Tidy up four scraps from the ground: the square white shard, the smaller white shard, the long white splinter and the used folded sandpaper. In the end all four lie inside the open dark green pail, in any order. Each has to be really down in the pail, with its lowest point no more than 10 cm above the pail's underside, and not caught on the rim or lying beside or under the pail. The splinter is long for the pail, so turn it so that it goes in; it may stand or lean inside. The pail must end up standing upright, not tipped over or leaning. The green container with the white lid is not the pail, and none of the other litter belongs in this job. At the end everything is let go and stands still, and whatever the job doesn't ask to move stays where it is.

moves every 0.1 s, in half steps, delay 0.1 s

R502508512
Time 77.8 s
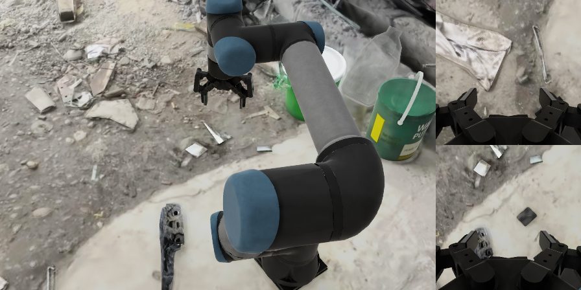C547 R501698468501600502599499484085 L353700369500600499599500489085

R510530541497498499500
R523566583497496497500
R539608618495492498500
R556644635492490496500
R576672637490488497500
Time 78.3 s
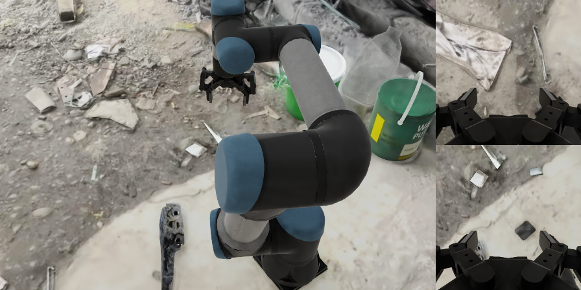C547 R506710484502600501599498488085 L353700369500600499599500489085

R591694625489488498500
R600706603489490498500
R601704575489490498500
R597690546489490500500
R585666523492490501500
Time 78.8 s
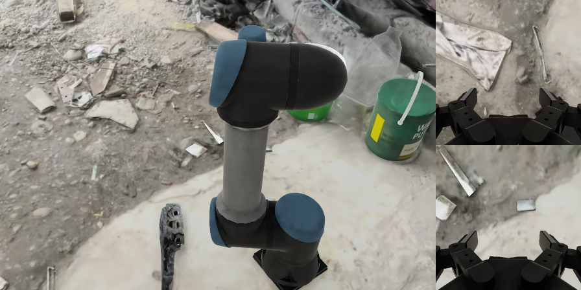C547 R526752510504600495600496496085 L353700369500600499599500489085

R566632506492494501500
R539584497494496500500
R519540493
R504512492
R499506492
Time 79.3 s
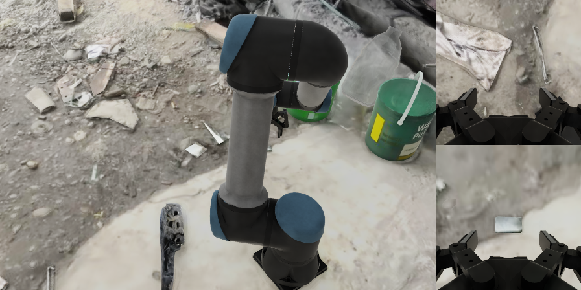C547 R537773513504600491600496501085 L353700369500600499599500489085

R499506492
R499504492
R500504494
R500504494
R501502497
hold
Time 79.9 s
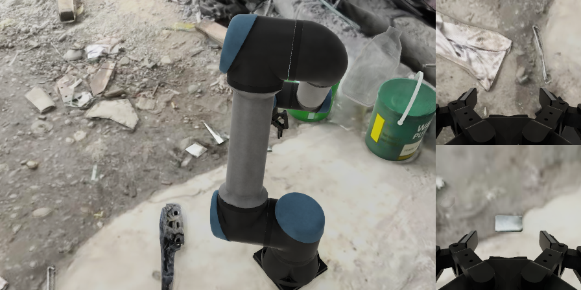C547 R537774512504599490600496501085 L353700369500600499599500489085

hold
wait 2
R501522502502502499500
R502566499502506499500
R503584497500508500500
R502558495500506500500
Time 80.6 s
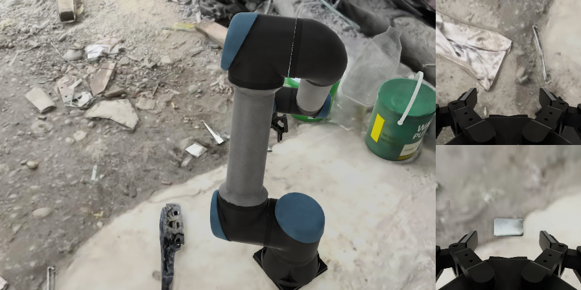C547 R538780512504600491600496499085 L353700369500600499599500489085

R501518497
hold
hold
hold
R500500500500500500460
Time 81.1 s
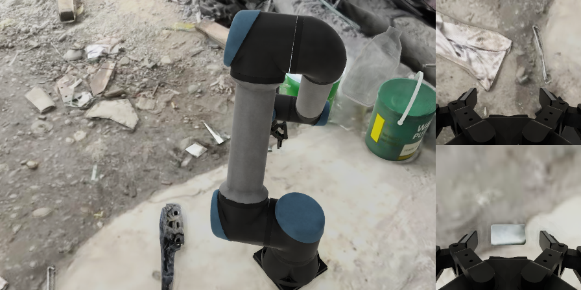C547 R538785511504600491600496497085 L353700369500600499599500489085

R500500500500500500460
R500500500500500500460
R500500500500500500460
R500500500500500500460
R500500500500500500460
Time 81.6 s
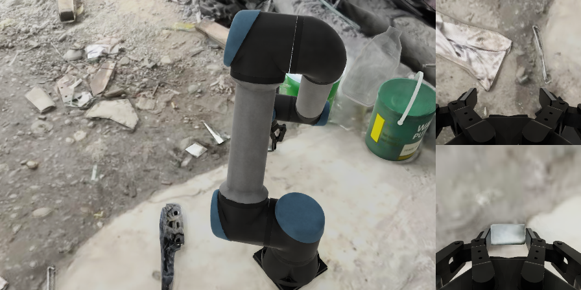C547 R538785511504600491600496497047 L353700369500600499599500489085

R500500500500500500460
R500500500500500500460
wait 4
R504482501
R511466500
R531440504494488496490
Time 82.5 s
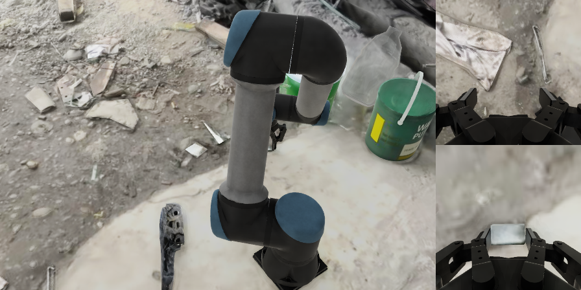C547 R538784511504599491600496497047 L353700369500600499599500489085

R549426506489474493490
R572410511484464491490
R584404509485462493490
R593400512487462492490
R595402511487462492490
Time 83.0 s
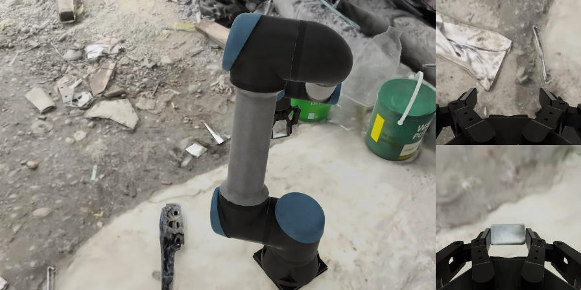C547 R551767512512598482598492519047 L353700369500600499599500489085

R596402513487464492490
R595404511484464491490
R595402511487464492490
R595402511486462490490
R595402511487462492490
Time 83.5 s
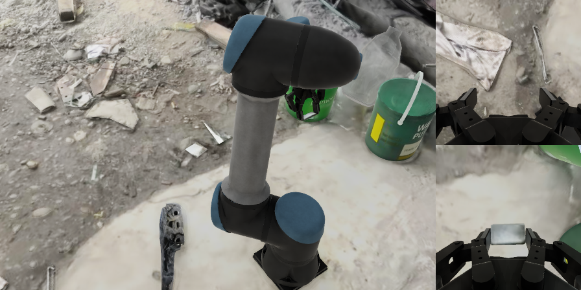C547 R570748513522595476589490544047 L353700369500600499599500489085

R595402511484462491490
R597402510485464493490
R597402510487464492490
R597402510487464492490
R595402511486462490490
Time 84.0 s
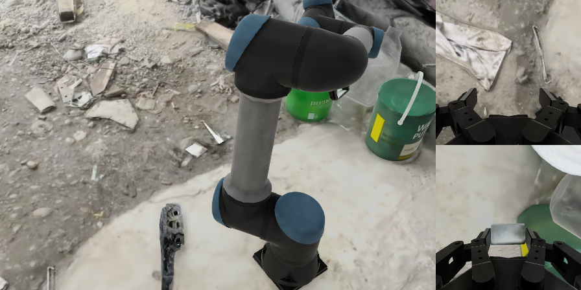C547 R594725516536589474570493571047 L353700369500600499599500489085

R595402511486462490490
R594402509486462490490
R596402508487464492490
R597400510484464491490
R562434508492476494490
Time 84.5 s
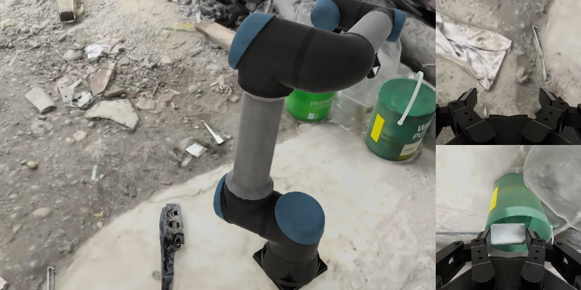C547 R615705517549584476546498589047 L353700369500600499599500489085

R527466505497490497490
R503496501
R503494501
hold
hold
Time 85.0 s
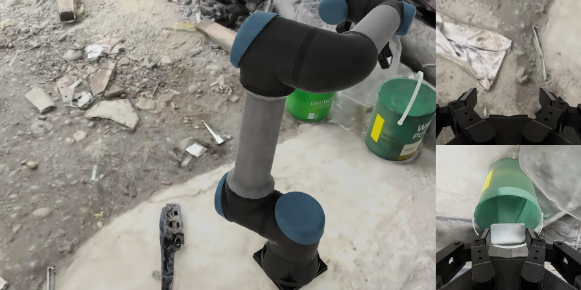C547 R620699518552582477540500592047 L353700369500600499599500489085

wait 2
R508510499
R531540498
R562582491
R586618480
R597638463
R593640452
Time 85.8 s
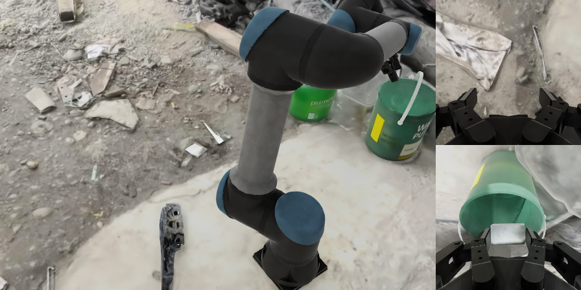C547 R630710517553582478540499592047 L353700369500600499599500489085

R583630445
R563608450
R540572463
R517538481
R502514493
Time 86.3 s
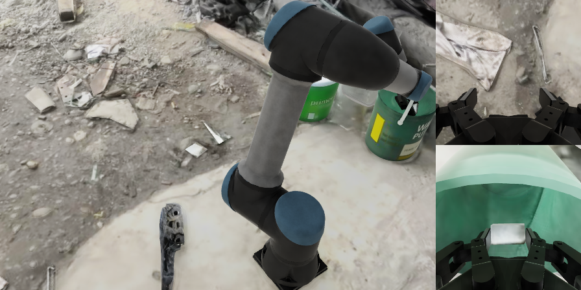C547 R647735507553582478540499592047 L353700369500600499599500489085

R497508499
R497508497
R497506499
R497506499
R498504501
hold
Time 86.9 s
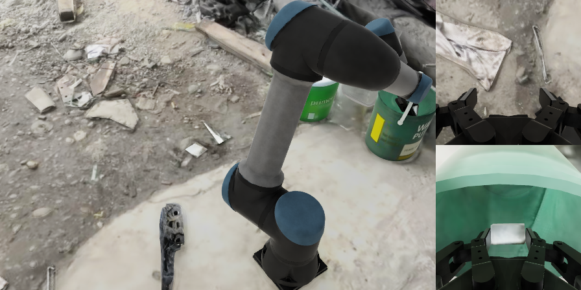C547 R648736506553582477540500592047 L353700369500600499599500489085

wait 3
R498500501500500500514
R498500501500500500514
R500500500500500500514
R499500498500500500511
R485480505
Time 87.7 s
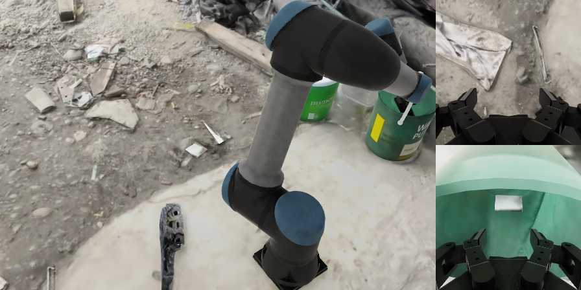C547 R647736506552582477540500592060 L353700369500600499599500489085

R472460512
R449422522
R436402529
R425384535
R425384535
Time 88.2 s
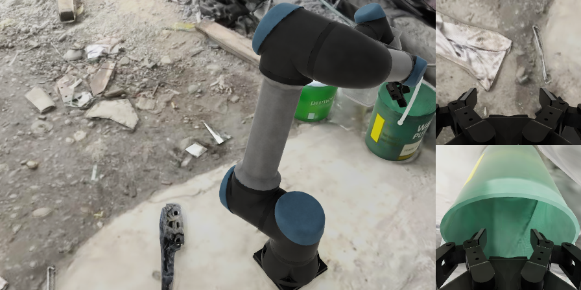C547 R638725510552582477540501592061 L353700369500600499599500489085

R423384529498486507520
R421386522495472517520
R449424512496476514520
R479460505500490506508
R501490502
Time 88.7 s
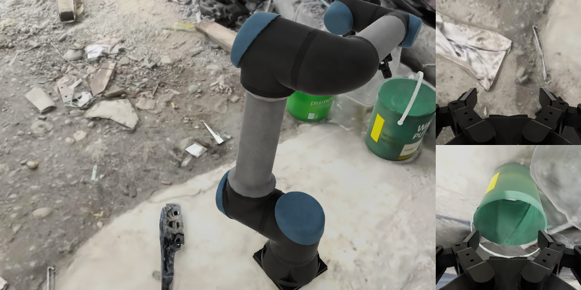C547 R622704515548586481528506596081 L353700369500600499599500489085

R501492502
R501492502
R503492501
R502494499
hold
R487504500500496500500
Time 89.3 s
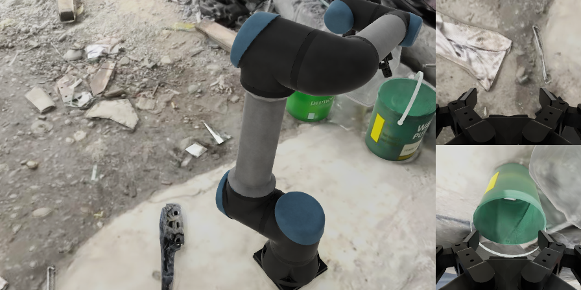C547 R623704515548586481528505596081 L353700369500600499599500489085

R454526497498490505500
R404558492496480514500
R351588481495470521500
R309612464495460527500
R279628440492452531500
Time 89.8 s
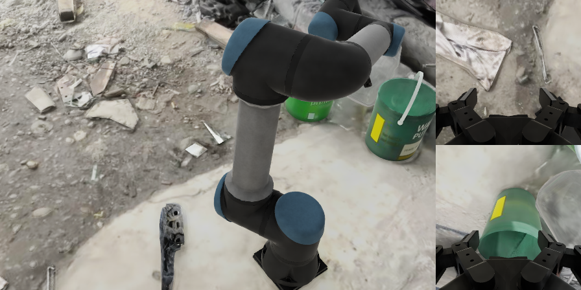C547 R604714513542589485515509598081 L353700369500600499599500489085

R263640412490448533500
R260644385489446534500
R268644359489448536500
R285636341489448534500
R310626329488452532500
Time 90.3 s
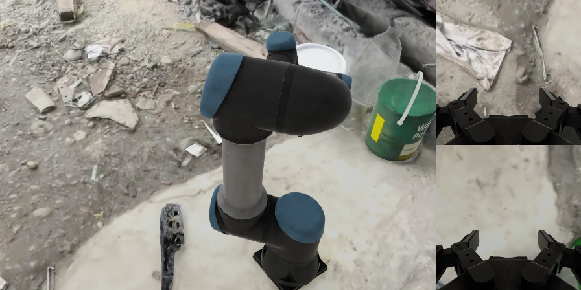C547 R557742493525596491476515596081 L353700369500600499599500489085

R341610333488456527500
R376592349490464525500
R412568378494472519500
R449542421496484512500
R477518464498492505500
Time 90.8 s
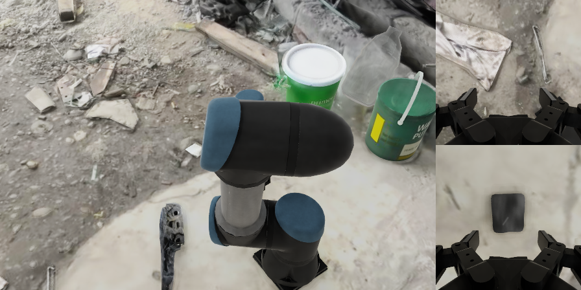C547 R522766457506599488443513581081 L353700369500600499599500489085

R492506490
R499502496
R499502496
R499502496
R499504496
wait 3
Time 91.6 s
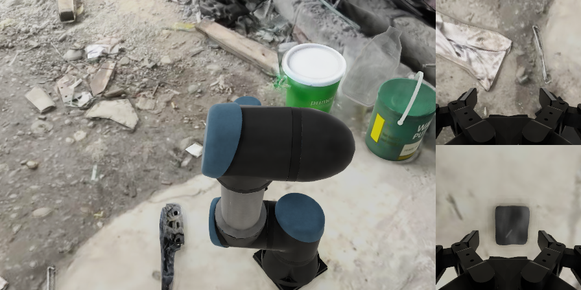C547 R520768454505599488441513580081 L353700369500600499599500489085

hold
R501514502
R499542503500502500500
R498568501500504500500
R499564496
R499536498
R500510500
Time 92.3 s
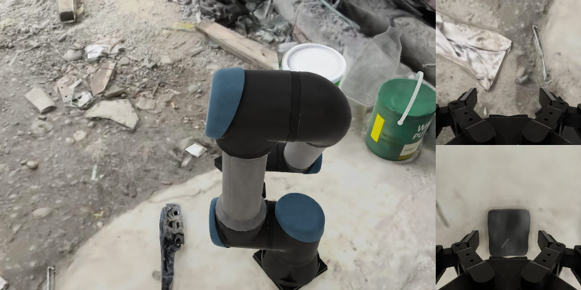C547 R520778454505599487442513581081 L353700369500600499599500489085

hold
hold
hold
R500498500500500500460
R500498500500500500460
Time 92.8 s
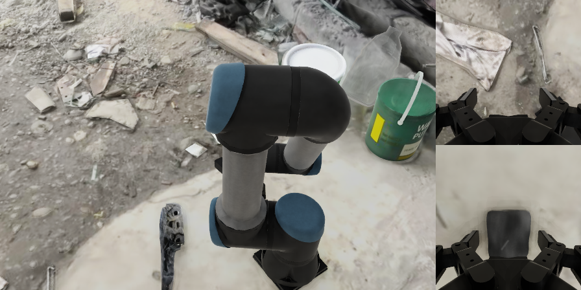C547 R520779454505599487442513581081 L353700369500600499599500489085

R501498502500500500460
R501500502502500499460
R500498500500500500460
R500500500499500498460
R500498500499500498460
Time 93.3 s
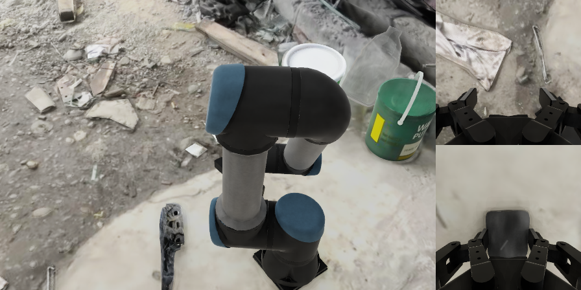C547 R520778454505599488443513581052 L353700369500600499599500489085

hold
hold
hold
hold
R506484504
R512468509
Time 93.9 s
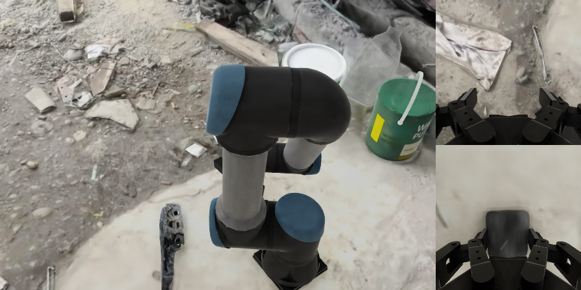C547 R520778454506599488443514581052 L353700369500600499599500489085

R533446522502510495490
R550436533504518488490
R574426548507526483490
R583424555507526483490
R593426560507526483490
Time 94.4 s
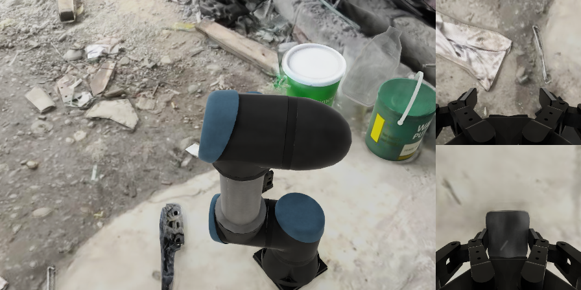C547 R528767459510599488451515586052 L353700369500600499599500489085

R593428560505524483490
R596428562505524483490
R594428562507526483490
R594428562507526483490
R595430560506526481490
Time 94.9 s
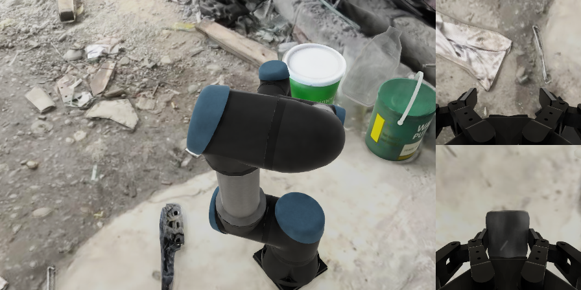C547 R551750474522597490473516595052 L353700369500600499599500489085

R595428560505526483490
R595430560505526483490
R596430562505526483490
R596430562504524482490
R595430560504524482490
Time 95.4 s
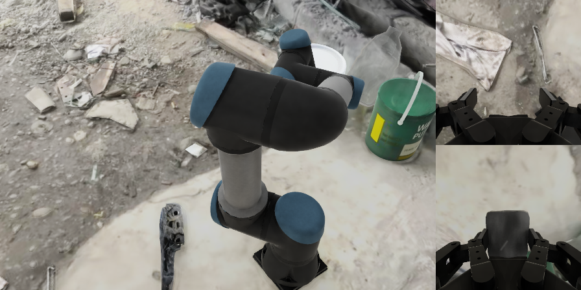C547 R572734488533594488494514599052 L353700369500600499599500489085

R595430560505524483490
R595432560507526483490
R595430560507526483490
R595430560505526483490
R595430560505526483490
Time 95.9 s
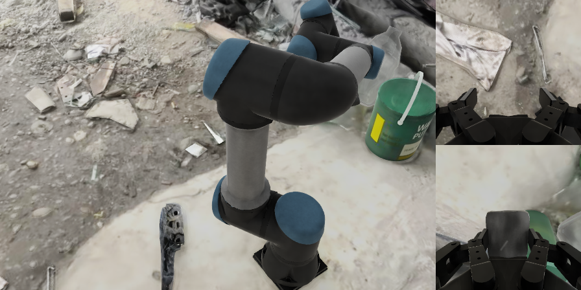C547 R593718501543589485515509598052 L353700369500600499599500489085

R595432560505526483490
R595432558504526482490
R595432560505524483490
R595432560505524483490
R562456537505516490490
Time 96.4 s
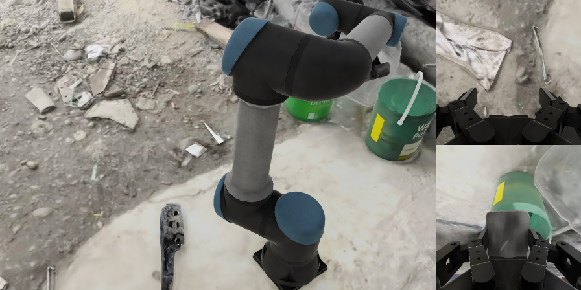C547 R612704513550584479533503594052 L353700369500600499599500489085

R527482516501508496490
hold
hold
hold
hold
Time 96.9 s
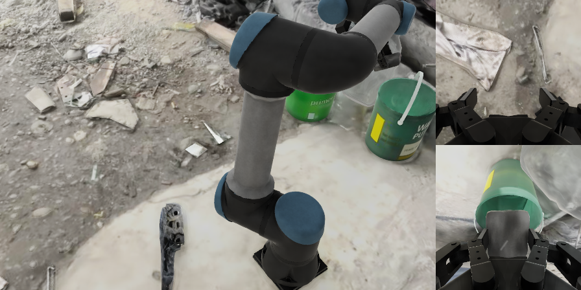C547 R620698518552582477539500592052 L353700369500600499599500489085

R511510500
R534540499
R565582492
R589618481
R599638467
R597642455
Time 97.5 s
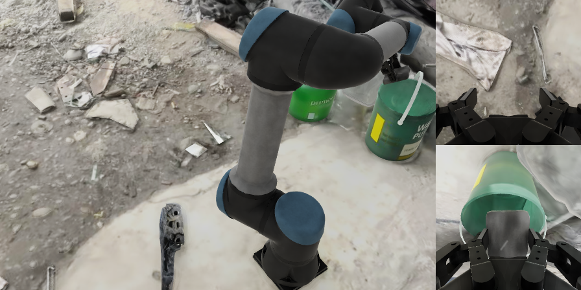C547 R632713516553582477540500592052 L353700369500600499599500489085

R585632447
R567606449
R540570463
R517534481
R502512493
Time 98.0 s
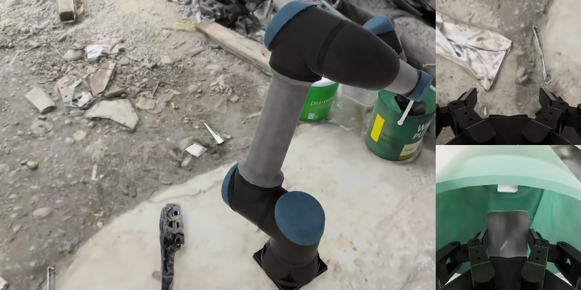C547 R647735507553582477540500592053 L353700369500600499599500489085

R499506498
R499504498
R499504498
hold
hold
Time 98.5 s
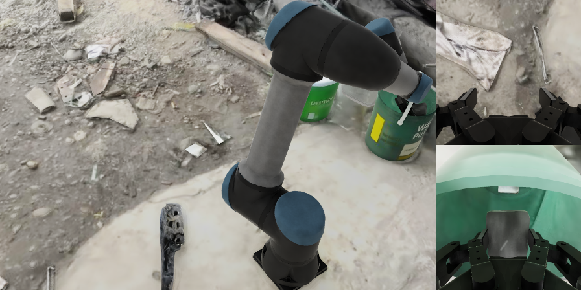C547 R647736506552582477540500592053 L353700369500600499599500489085

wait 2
R500500500499500498514
R500500500499500498514
R500500500500500500514
R498500501500500500511
R485480505
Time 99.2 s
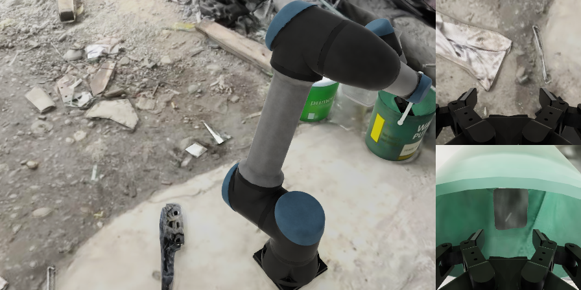C547 R647736506553582477540500592066 L353700369500600499599500489085

R470458513
R452430521
R444416526
R437404531
R437404531
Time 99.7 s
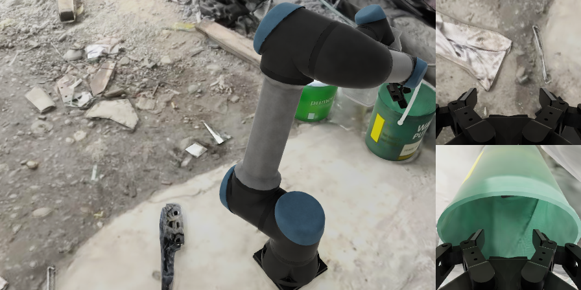C547 R639726509552582477540501592067 L353700369500600499599500489085

R434402530
R433404528
R424410520500486506500
R419416516497472516500
R410422509495460523500
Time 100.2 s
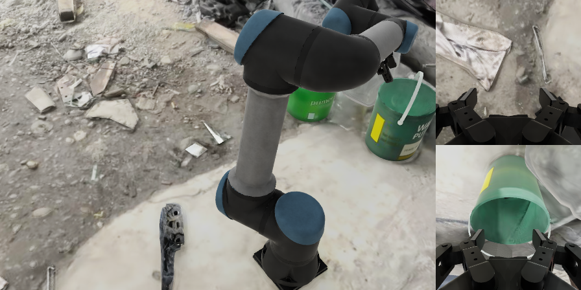C547 R623706515551583478536502593067 L353700369500600499599500489085

R407424507495460521500
R406428504495460521500
R405428502495460521500
R439450502498474513500
R471474502500488506500
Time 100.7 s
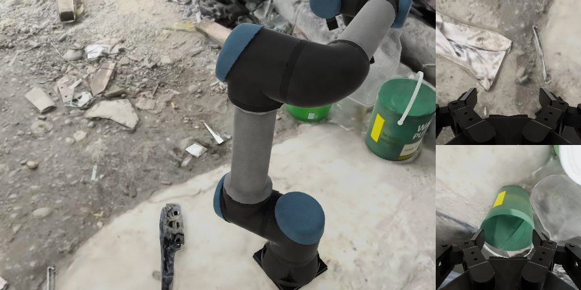C547 R603692516541590488505511599067 L353700369500600499599500489085

R498492501
R498494501
R500496500
R501496502
hold
hold
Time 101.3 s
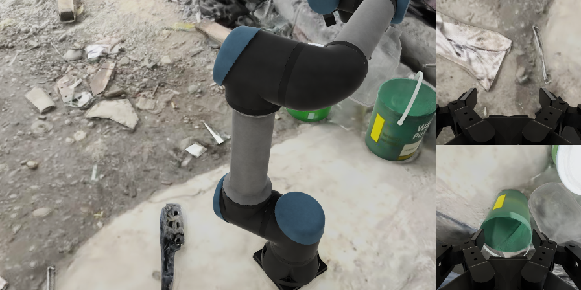C547 R601690516540591489502511599067 L353700369500600499599500489085

hold
R500498500
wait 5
R485514512501496502500
R439556543500486506500
R370614582501472515500
R293674605499458522500
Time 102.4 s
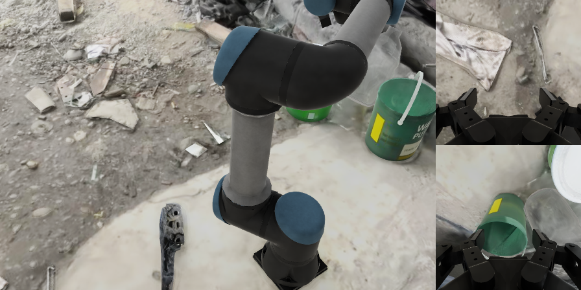C547 R595695520539592492497510599066 L353700369500600499599500489085

R345630572500468517500
R304652557497462520500
R253678534494456525500
R275662524493460522500
R268660486492460520500
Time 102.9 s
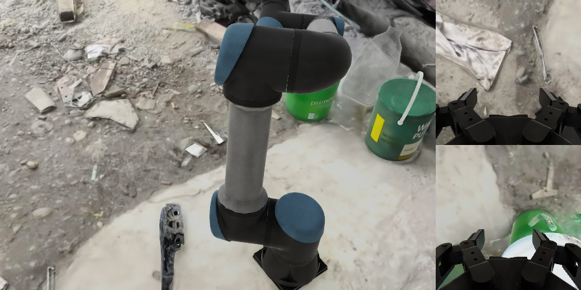C547 R548730536523597501464508593066 L353700369500600499599500489085

R250668448491456522500
R278650449490462520500
R306632424490466519500
R325620407488468515500
R346608412489470512500
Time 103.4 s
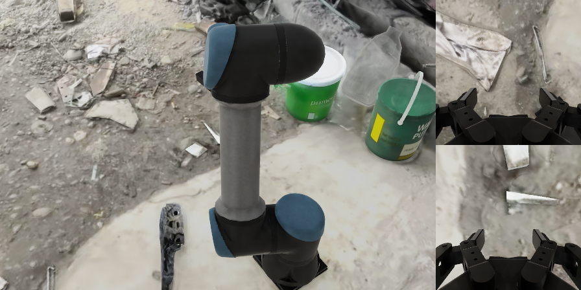C547 R508757529510599500442506581066 L353700369500600499599500489085

R393576425493478509500
R437548448496488506500
R445542454496490506500
R488514483
R500506494
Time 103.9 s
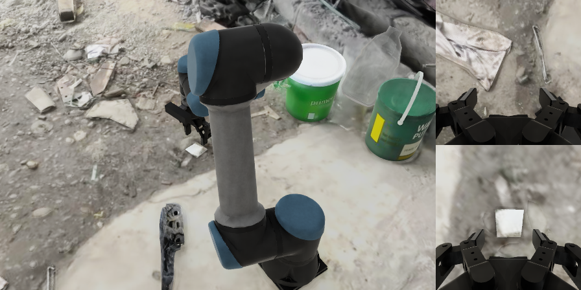C547 R480775513502600496428505569066 L353700369500600499599500489085

R502506495
R501506496
R501506496
R501504497
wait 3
R500522500
R498562501
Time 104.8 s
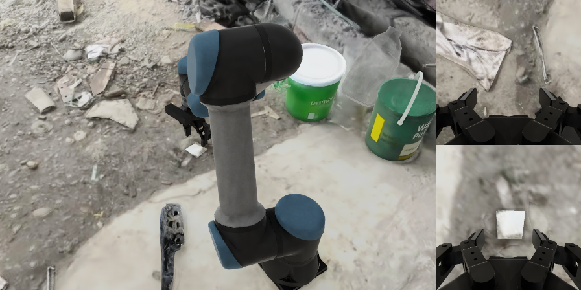C547 R480775512502600495428505569066 L353700369500600499599500489085

R497580499499502498500
R497554499
R499516498
hold
hold
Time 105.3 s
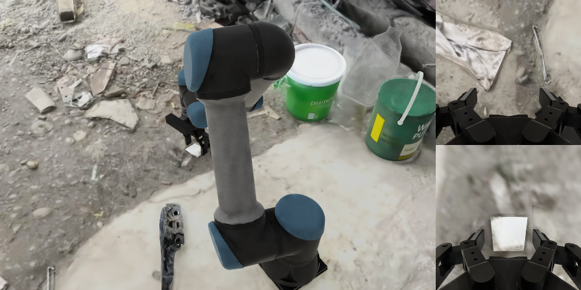C547 R480786512503600495429506570066 L353700369500600499599500489085

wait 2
R501498502500500500460
R501498502500500500460
R501498502500500500460
R499498503501500502460
R499498503501500502460
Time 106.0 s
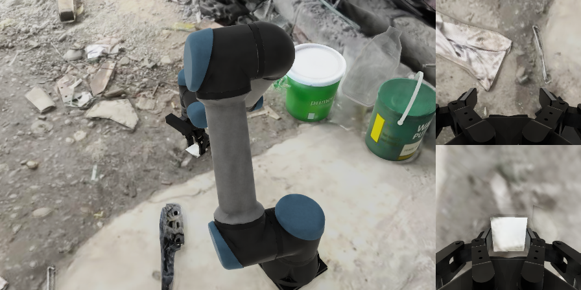C547 R480786512503600495428506570046 L353700369500600499599500489085

R499498503500500500460
R500500500500500500460
hold
hold
hold
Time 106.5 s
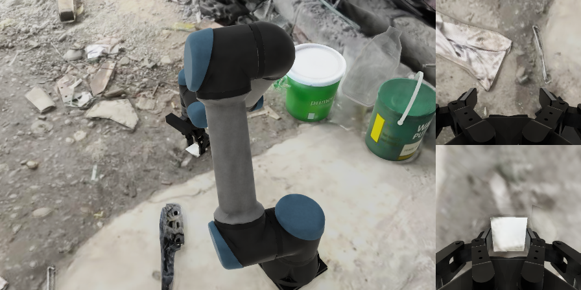C547 R480786512503600495428506570046 L353700369500600499599500489085

hold
R508484499
R515466501
R539446503502510495490
R558438503502518489490
R586430504505526483490
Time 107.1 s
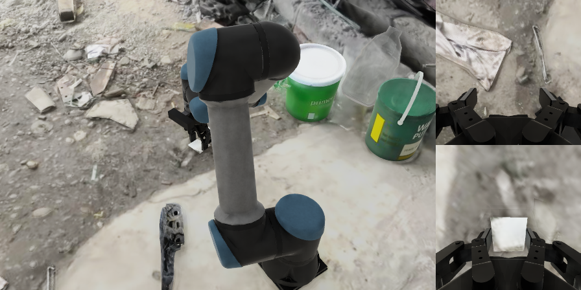C547 R484780513504600495431506572046 L353700369500600499599500489085

R599426503503526484490
R609426504505528485490
R609428504504526486490
R611432503504526486490
R612432505504526486490
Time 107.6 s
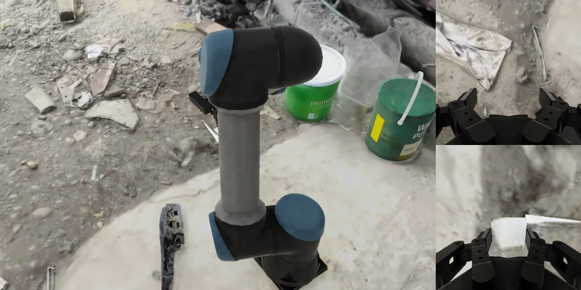C547 R506763514515599497448511584046 L353700369500600499599500489085

R612432505505528485490
R609432504505526485490
R609432504503526484490
R610430506504526486490
R613430507504526486490
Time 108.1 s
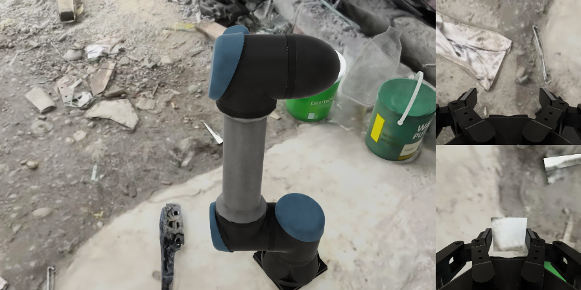C547 R531748515525597496467513594046 L353700369500600499599500489085

R613428507505526485490
R613428507505526483490
R610428506505528485490
R610428506505528485490
R611428507505526485490
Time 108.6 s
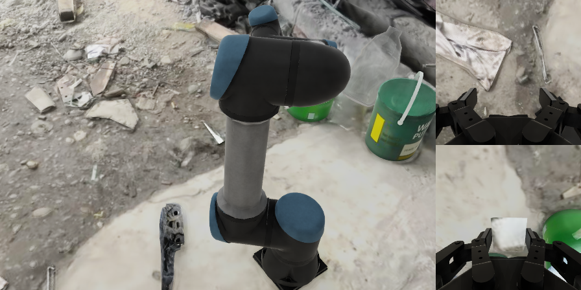C547 R553734516534594493486512598046 L353700369500600499599500489085

R611428507503526484490
R613430507504526486490
R610430506504526486490
R612430505505526485490
R610430506505526485490
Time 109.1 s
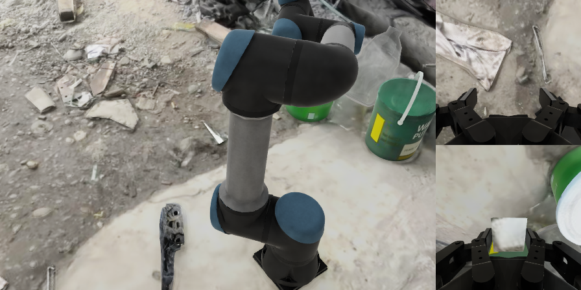C547 R580717517543589488510509599046 L353700369500600499599500489085

R613430507505528485490
R611434507504526486490
R612432505503526484490
R612434505503526484490
R612434505504528486490
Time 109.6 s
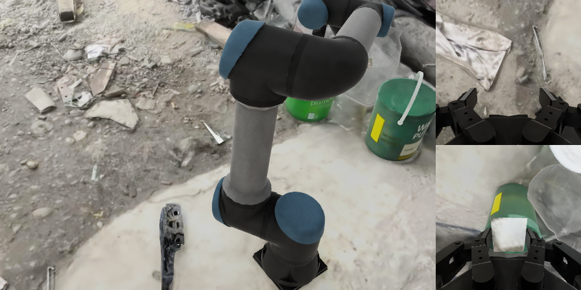C547 R603702519550585482528504596046 L353700369500600499599500489085

R572460504501518491490
R533484503501508497490
R501504502
R501504502
hold
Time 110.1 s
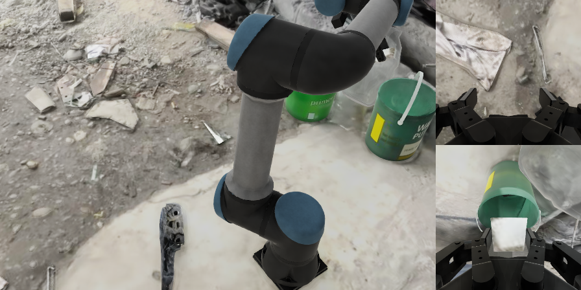C547 R617693519552582478540500592046 L353700369500600499599500489085

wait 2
R509512501
R532540499
R560578496
R586614485
R599636474
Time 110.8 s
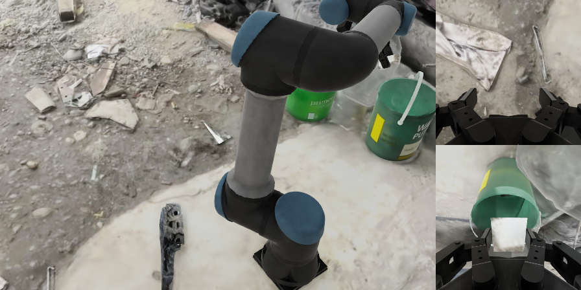C547 R621699519553582478540499592046 L353700369500600499599500489085

R602644460
R595640450
R580624444
R560600447
R536564464
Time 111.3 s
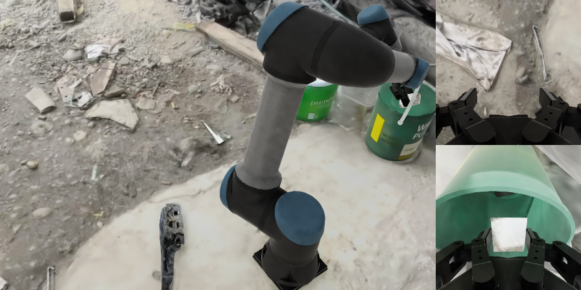C547 R644730510553582478540499592046 L353700369500600499599500489085

R515532482
R502510495
R499506498
R499506498
R499506498
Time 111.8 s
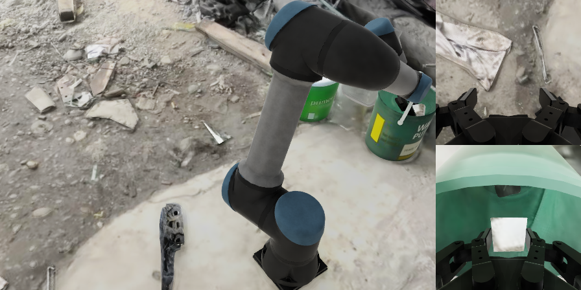C547 R647736506553582478540499592046 L353700369500600499599500489085

hold
hold
hold
R500500500500500500514
R500500500500500500514
R500500500500500500514
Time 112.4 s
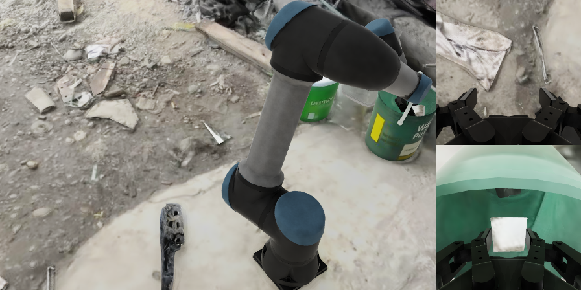C547 R647736506552582478540500592046 L353700369500600499599500489085

R500498500500500500511
R485480505
R472460512
R452430521
R444414526
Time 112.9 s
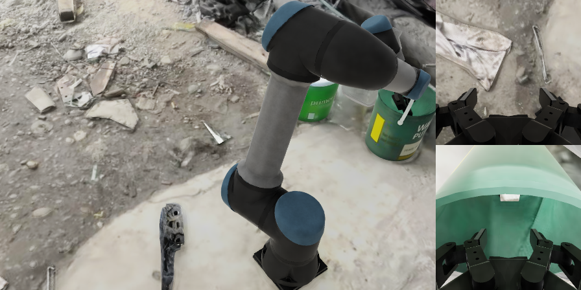C547 R644733507552582477540500592060 L353700369500600499599500489085

R434402530
R437400531
R435400532
R434400530
R425408527496484501500
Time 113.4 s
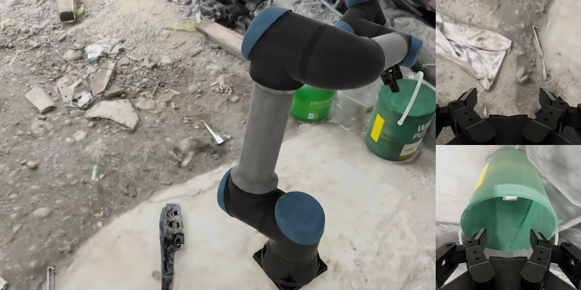C547 R630714513552582477540501592060 L353700369500600499599500489085

R419412524494468506500
R410420521491456510500
R409420519491456510500
R407424518488456508500
R407424518489456510500
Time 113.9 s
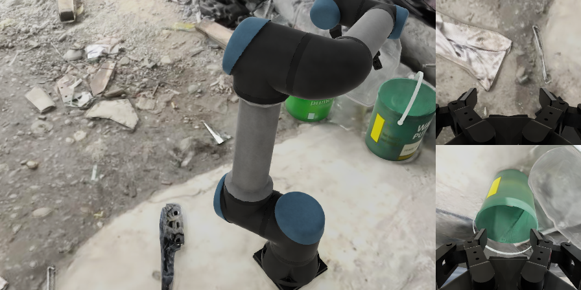C547 R611697518552584485515509598060 L353700369500600499599500489085

R439450513494472506500
R470472506499488503500
R498490501
R498492501
R498492501
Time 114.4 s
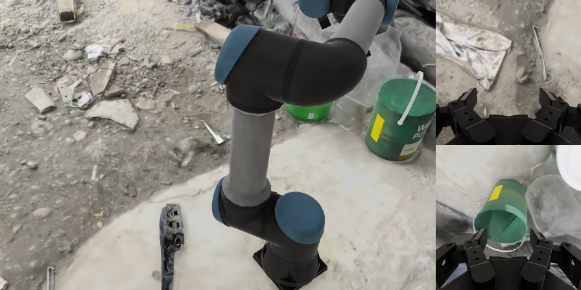C547 R602690520550586489499513599060 L353700369500600499599500489085

R498492501
R500494500
R500496500
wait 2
R497502503500498500500
R486514514497490503500
R466534529493478509500
R446560545488466513500
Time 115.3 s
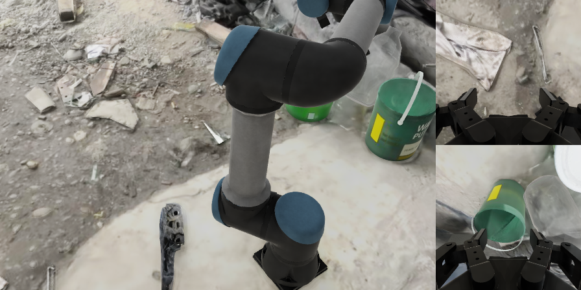C547 R600690521550586490496514599060 L353700369500600499599500489085

R426580556484456516500
R408596564481446517500
R388610567478438521500
R371622567476432523500
R356630561474426524500
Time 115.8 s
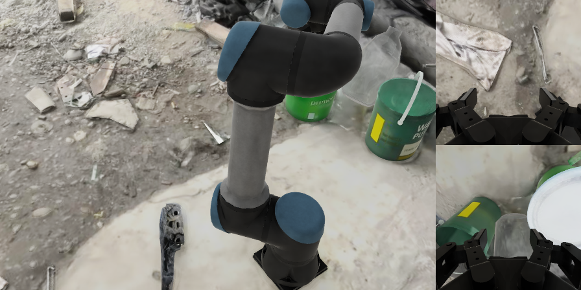C547 R581708535541591497457523587060 L353700369500600499599500489085

R345636553474420524500
R334640542476416523500
R327640527477416525500
R325638515479416524500
R327634502478418523500
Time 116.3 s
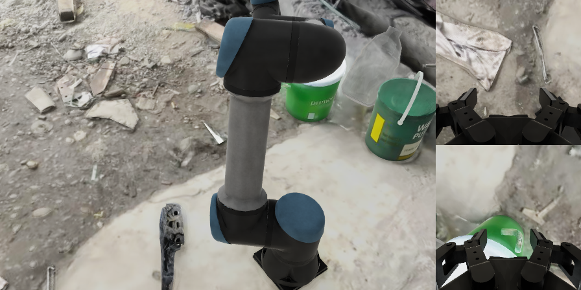C547 R546736545524597501411522540060 L353700369500600499599500489085

R333630489480420522500
R341620476481424519500
R353610467485430518500
R368598464487438517500
R387586463489446517500
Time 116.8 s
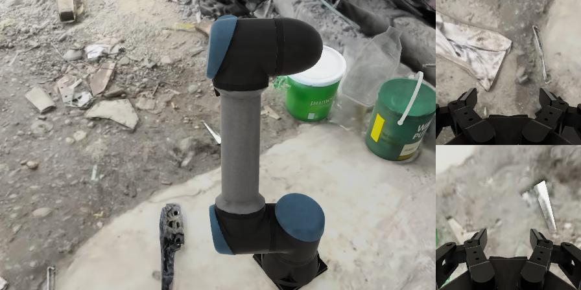C547 R513759543510599499402510485060 L353700369500600499599500489085

R411570464490456514500
R434554468493466509500
R460538476496480506500
R482522485496490501500
R495514491
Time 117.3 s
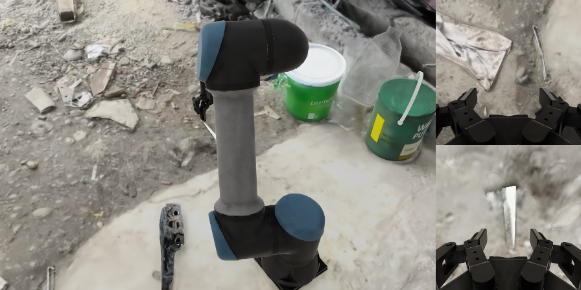C547 R494773537502600495411499454060 L353700369500600499599500489085

R498510494
R498510494
R499508496
R499508496
R499506498
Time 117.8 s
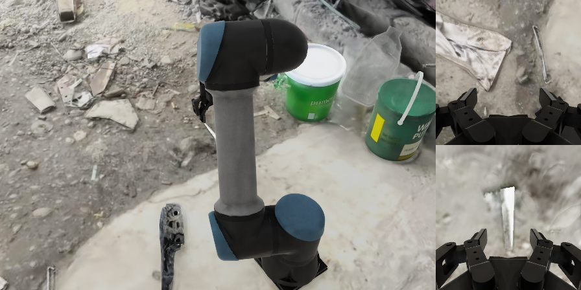C547 R493773537502600495412499453060 L353700369500600499599500489085

hold
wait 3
R503526497
R507576491501496502500
R508596487501494502500
R506564492
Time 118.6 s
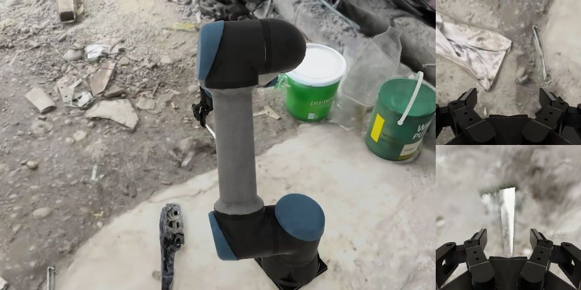C547 R494781536501600495412499452060 L353700369500600499599500489085

R503520497
hold
hold
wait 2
R502500499499500498460
R502500499500500500460
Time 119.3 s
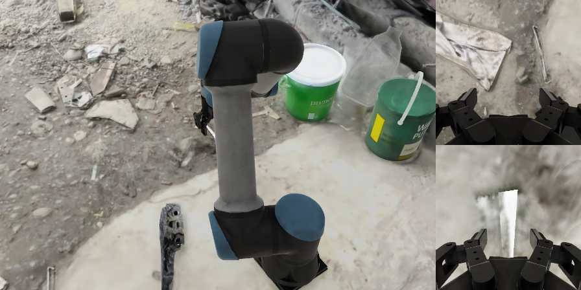C547 R494787535501600495413498451060 L353700369500600499599500489085

R500500500500500500460
R500498500500500500460
R498498501500500500471
R500498500500500500480
R499498503500500500481
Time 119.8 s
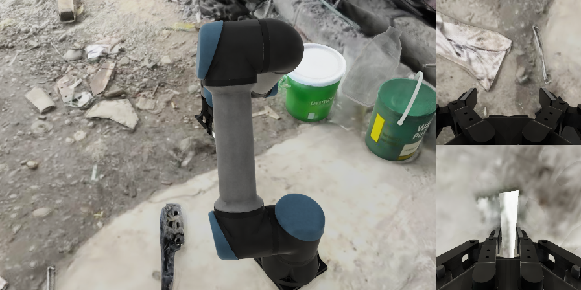C547 R494787535501600494413498451019 L353700369500600499599500489085

R501498502500500500481
hold
hold
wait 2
R508484497
R513466495
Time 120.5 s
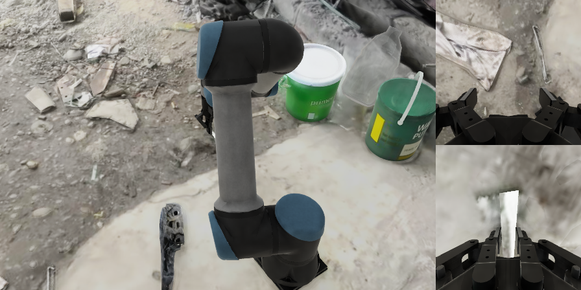C547 R494787535501600494413498451019 L353700369500600499599500489085

R536444487502508493490
R554436479502516489490
R583426471503522484490
R596424466502522487490
R609422466501522485490
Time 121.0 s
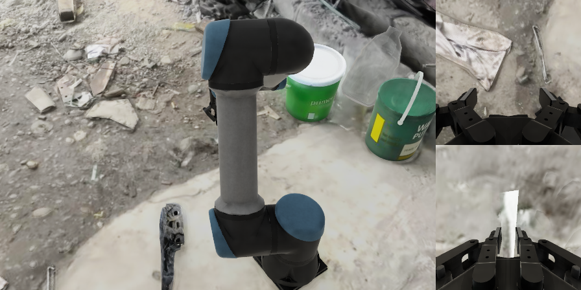C547 R505774531507600495409505459019 L353700369500600499599500489085

R609426466501522485490
R611426467503522484490
R612428469504522486490
R613426471504522486490
R611428473501522485490
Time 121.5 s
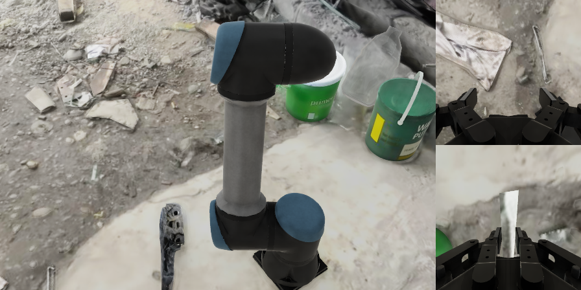C547 R530757524518598495405516475019 L353700369500600499599500489085

R611428473501522485490
R613428477501522485490
R614426481504522486490
R614426481503522484490
R615426485503522484490
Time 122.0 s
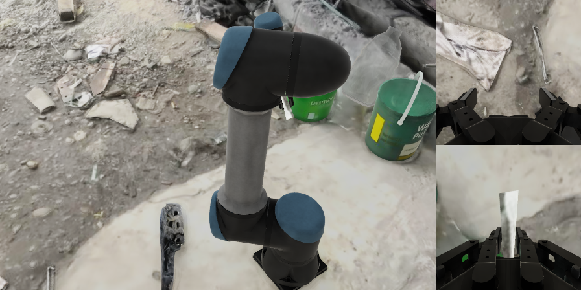C547 R552743519527596492404526490019 L353700369500600499599500489085

R616426487503522484490
R616426491504522486490
R614426492504522486490
R614424494501522485490
R615424495501522485490
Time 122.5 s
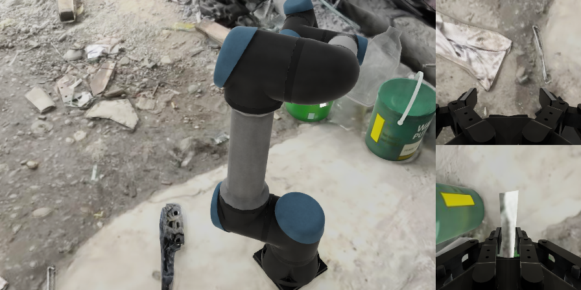C547 R581725516537592488408538508019 L353700369500600499599500489085

R616424497503522484490
R616426499504522486490
R617426501503522484490
R616428504501522485490
R615430506501522485490
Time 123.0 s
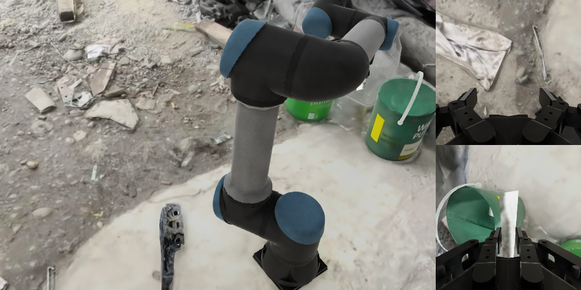C547 R606708516546587483416548524019 L353700369500600499599500489085

R615430506502522487490
R576456505501514491490
R535482503501506496490
hold
hold
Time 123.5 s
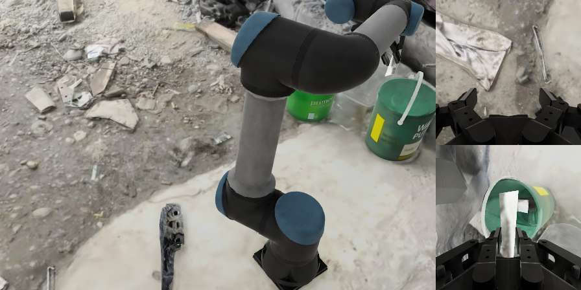C547 R623697516550584479423554533019 L353700369500600499599500489085

hold
R508518499
R530558494
R552604484
R564634471
R558628465
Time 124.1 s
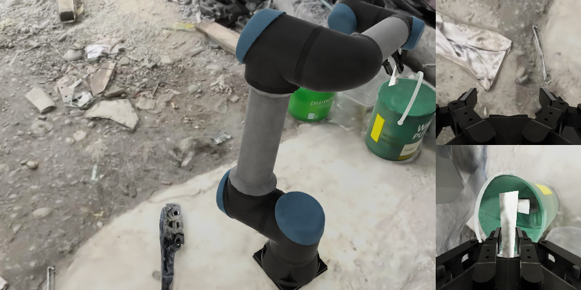C547 R629709515550584479423555533019 L353700369500600499599500489085

R539592471
R518546485
R502514495
R499504498
R499504498
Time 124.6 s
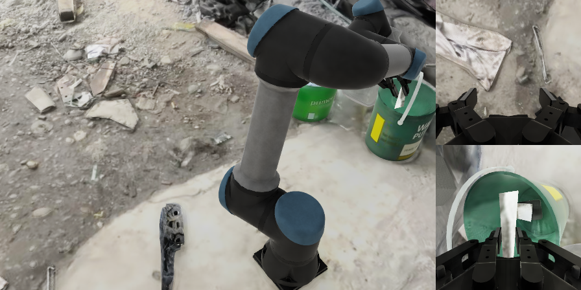C547 R636723511550584478423555533019 L353700369500600499599500489085

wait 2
R500502500500500500519
R500502500500500500519
R500502500500500500519
R500500500500500500513
R489478504
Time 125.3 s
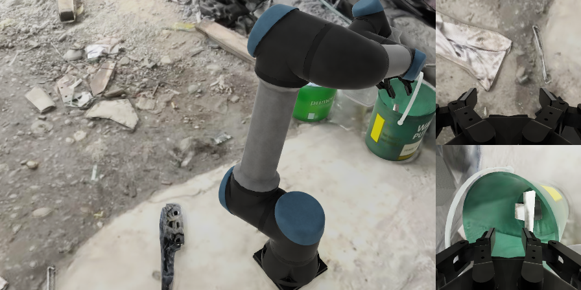C547 R635723511550584479423554533038 L353700369500600499599500489085

R478456510
R464420517500500500540
R457398522500500500540
R469378515507500514540
R487372507514500529534
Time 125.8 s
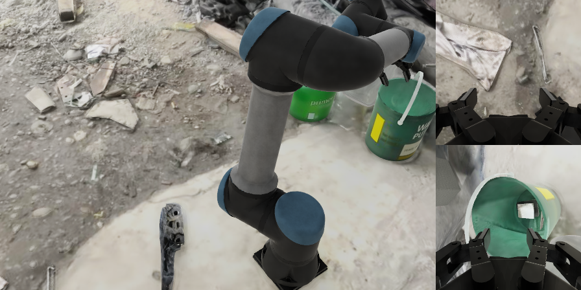C547 R629711513549585478422553533057 L353700369500600499599500489085

R511368496520500539521
R521370493521500541509
R519414493513500525500
R508458497506500511500
R498494501
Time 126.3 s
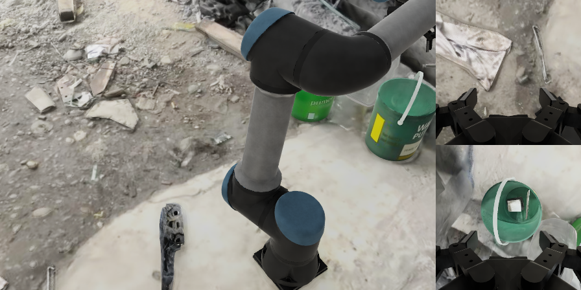C547 R631687513525596489412528538085 L353700369500600499599500489085

R500494500
R500494500
R500494500
R500496500
R500496500
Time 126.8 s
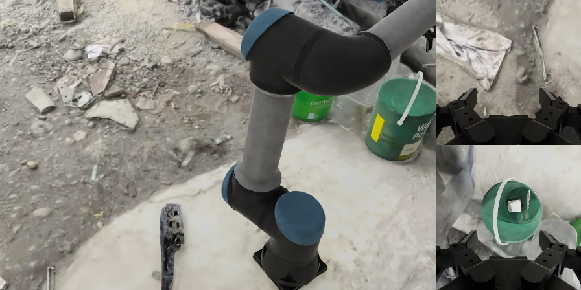C547 R631687513526596488412528538085 L353700369500600499599500489085

hold
hold
hold
hold
hold
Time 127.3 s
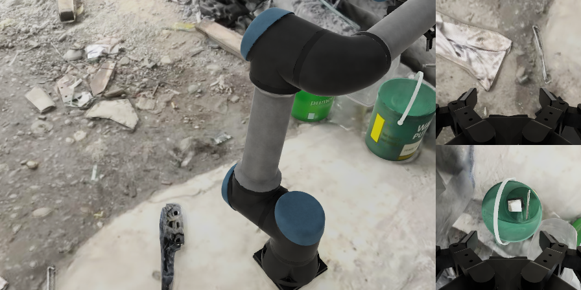C547 R631687513526596488412528538085 L353700369500600499599500489085

hold
hold
hold
hold
hold
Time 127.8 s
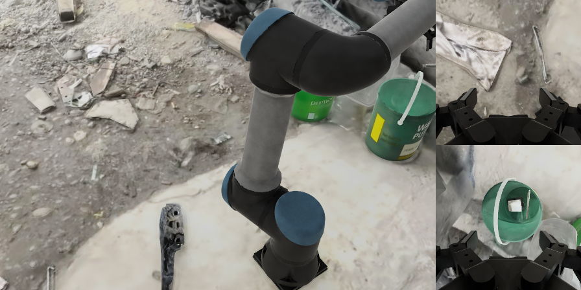C547 R631687513526596489412528538085 L353700369500600499599500489085

done
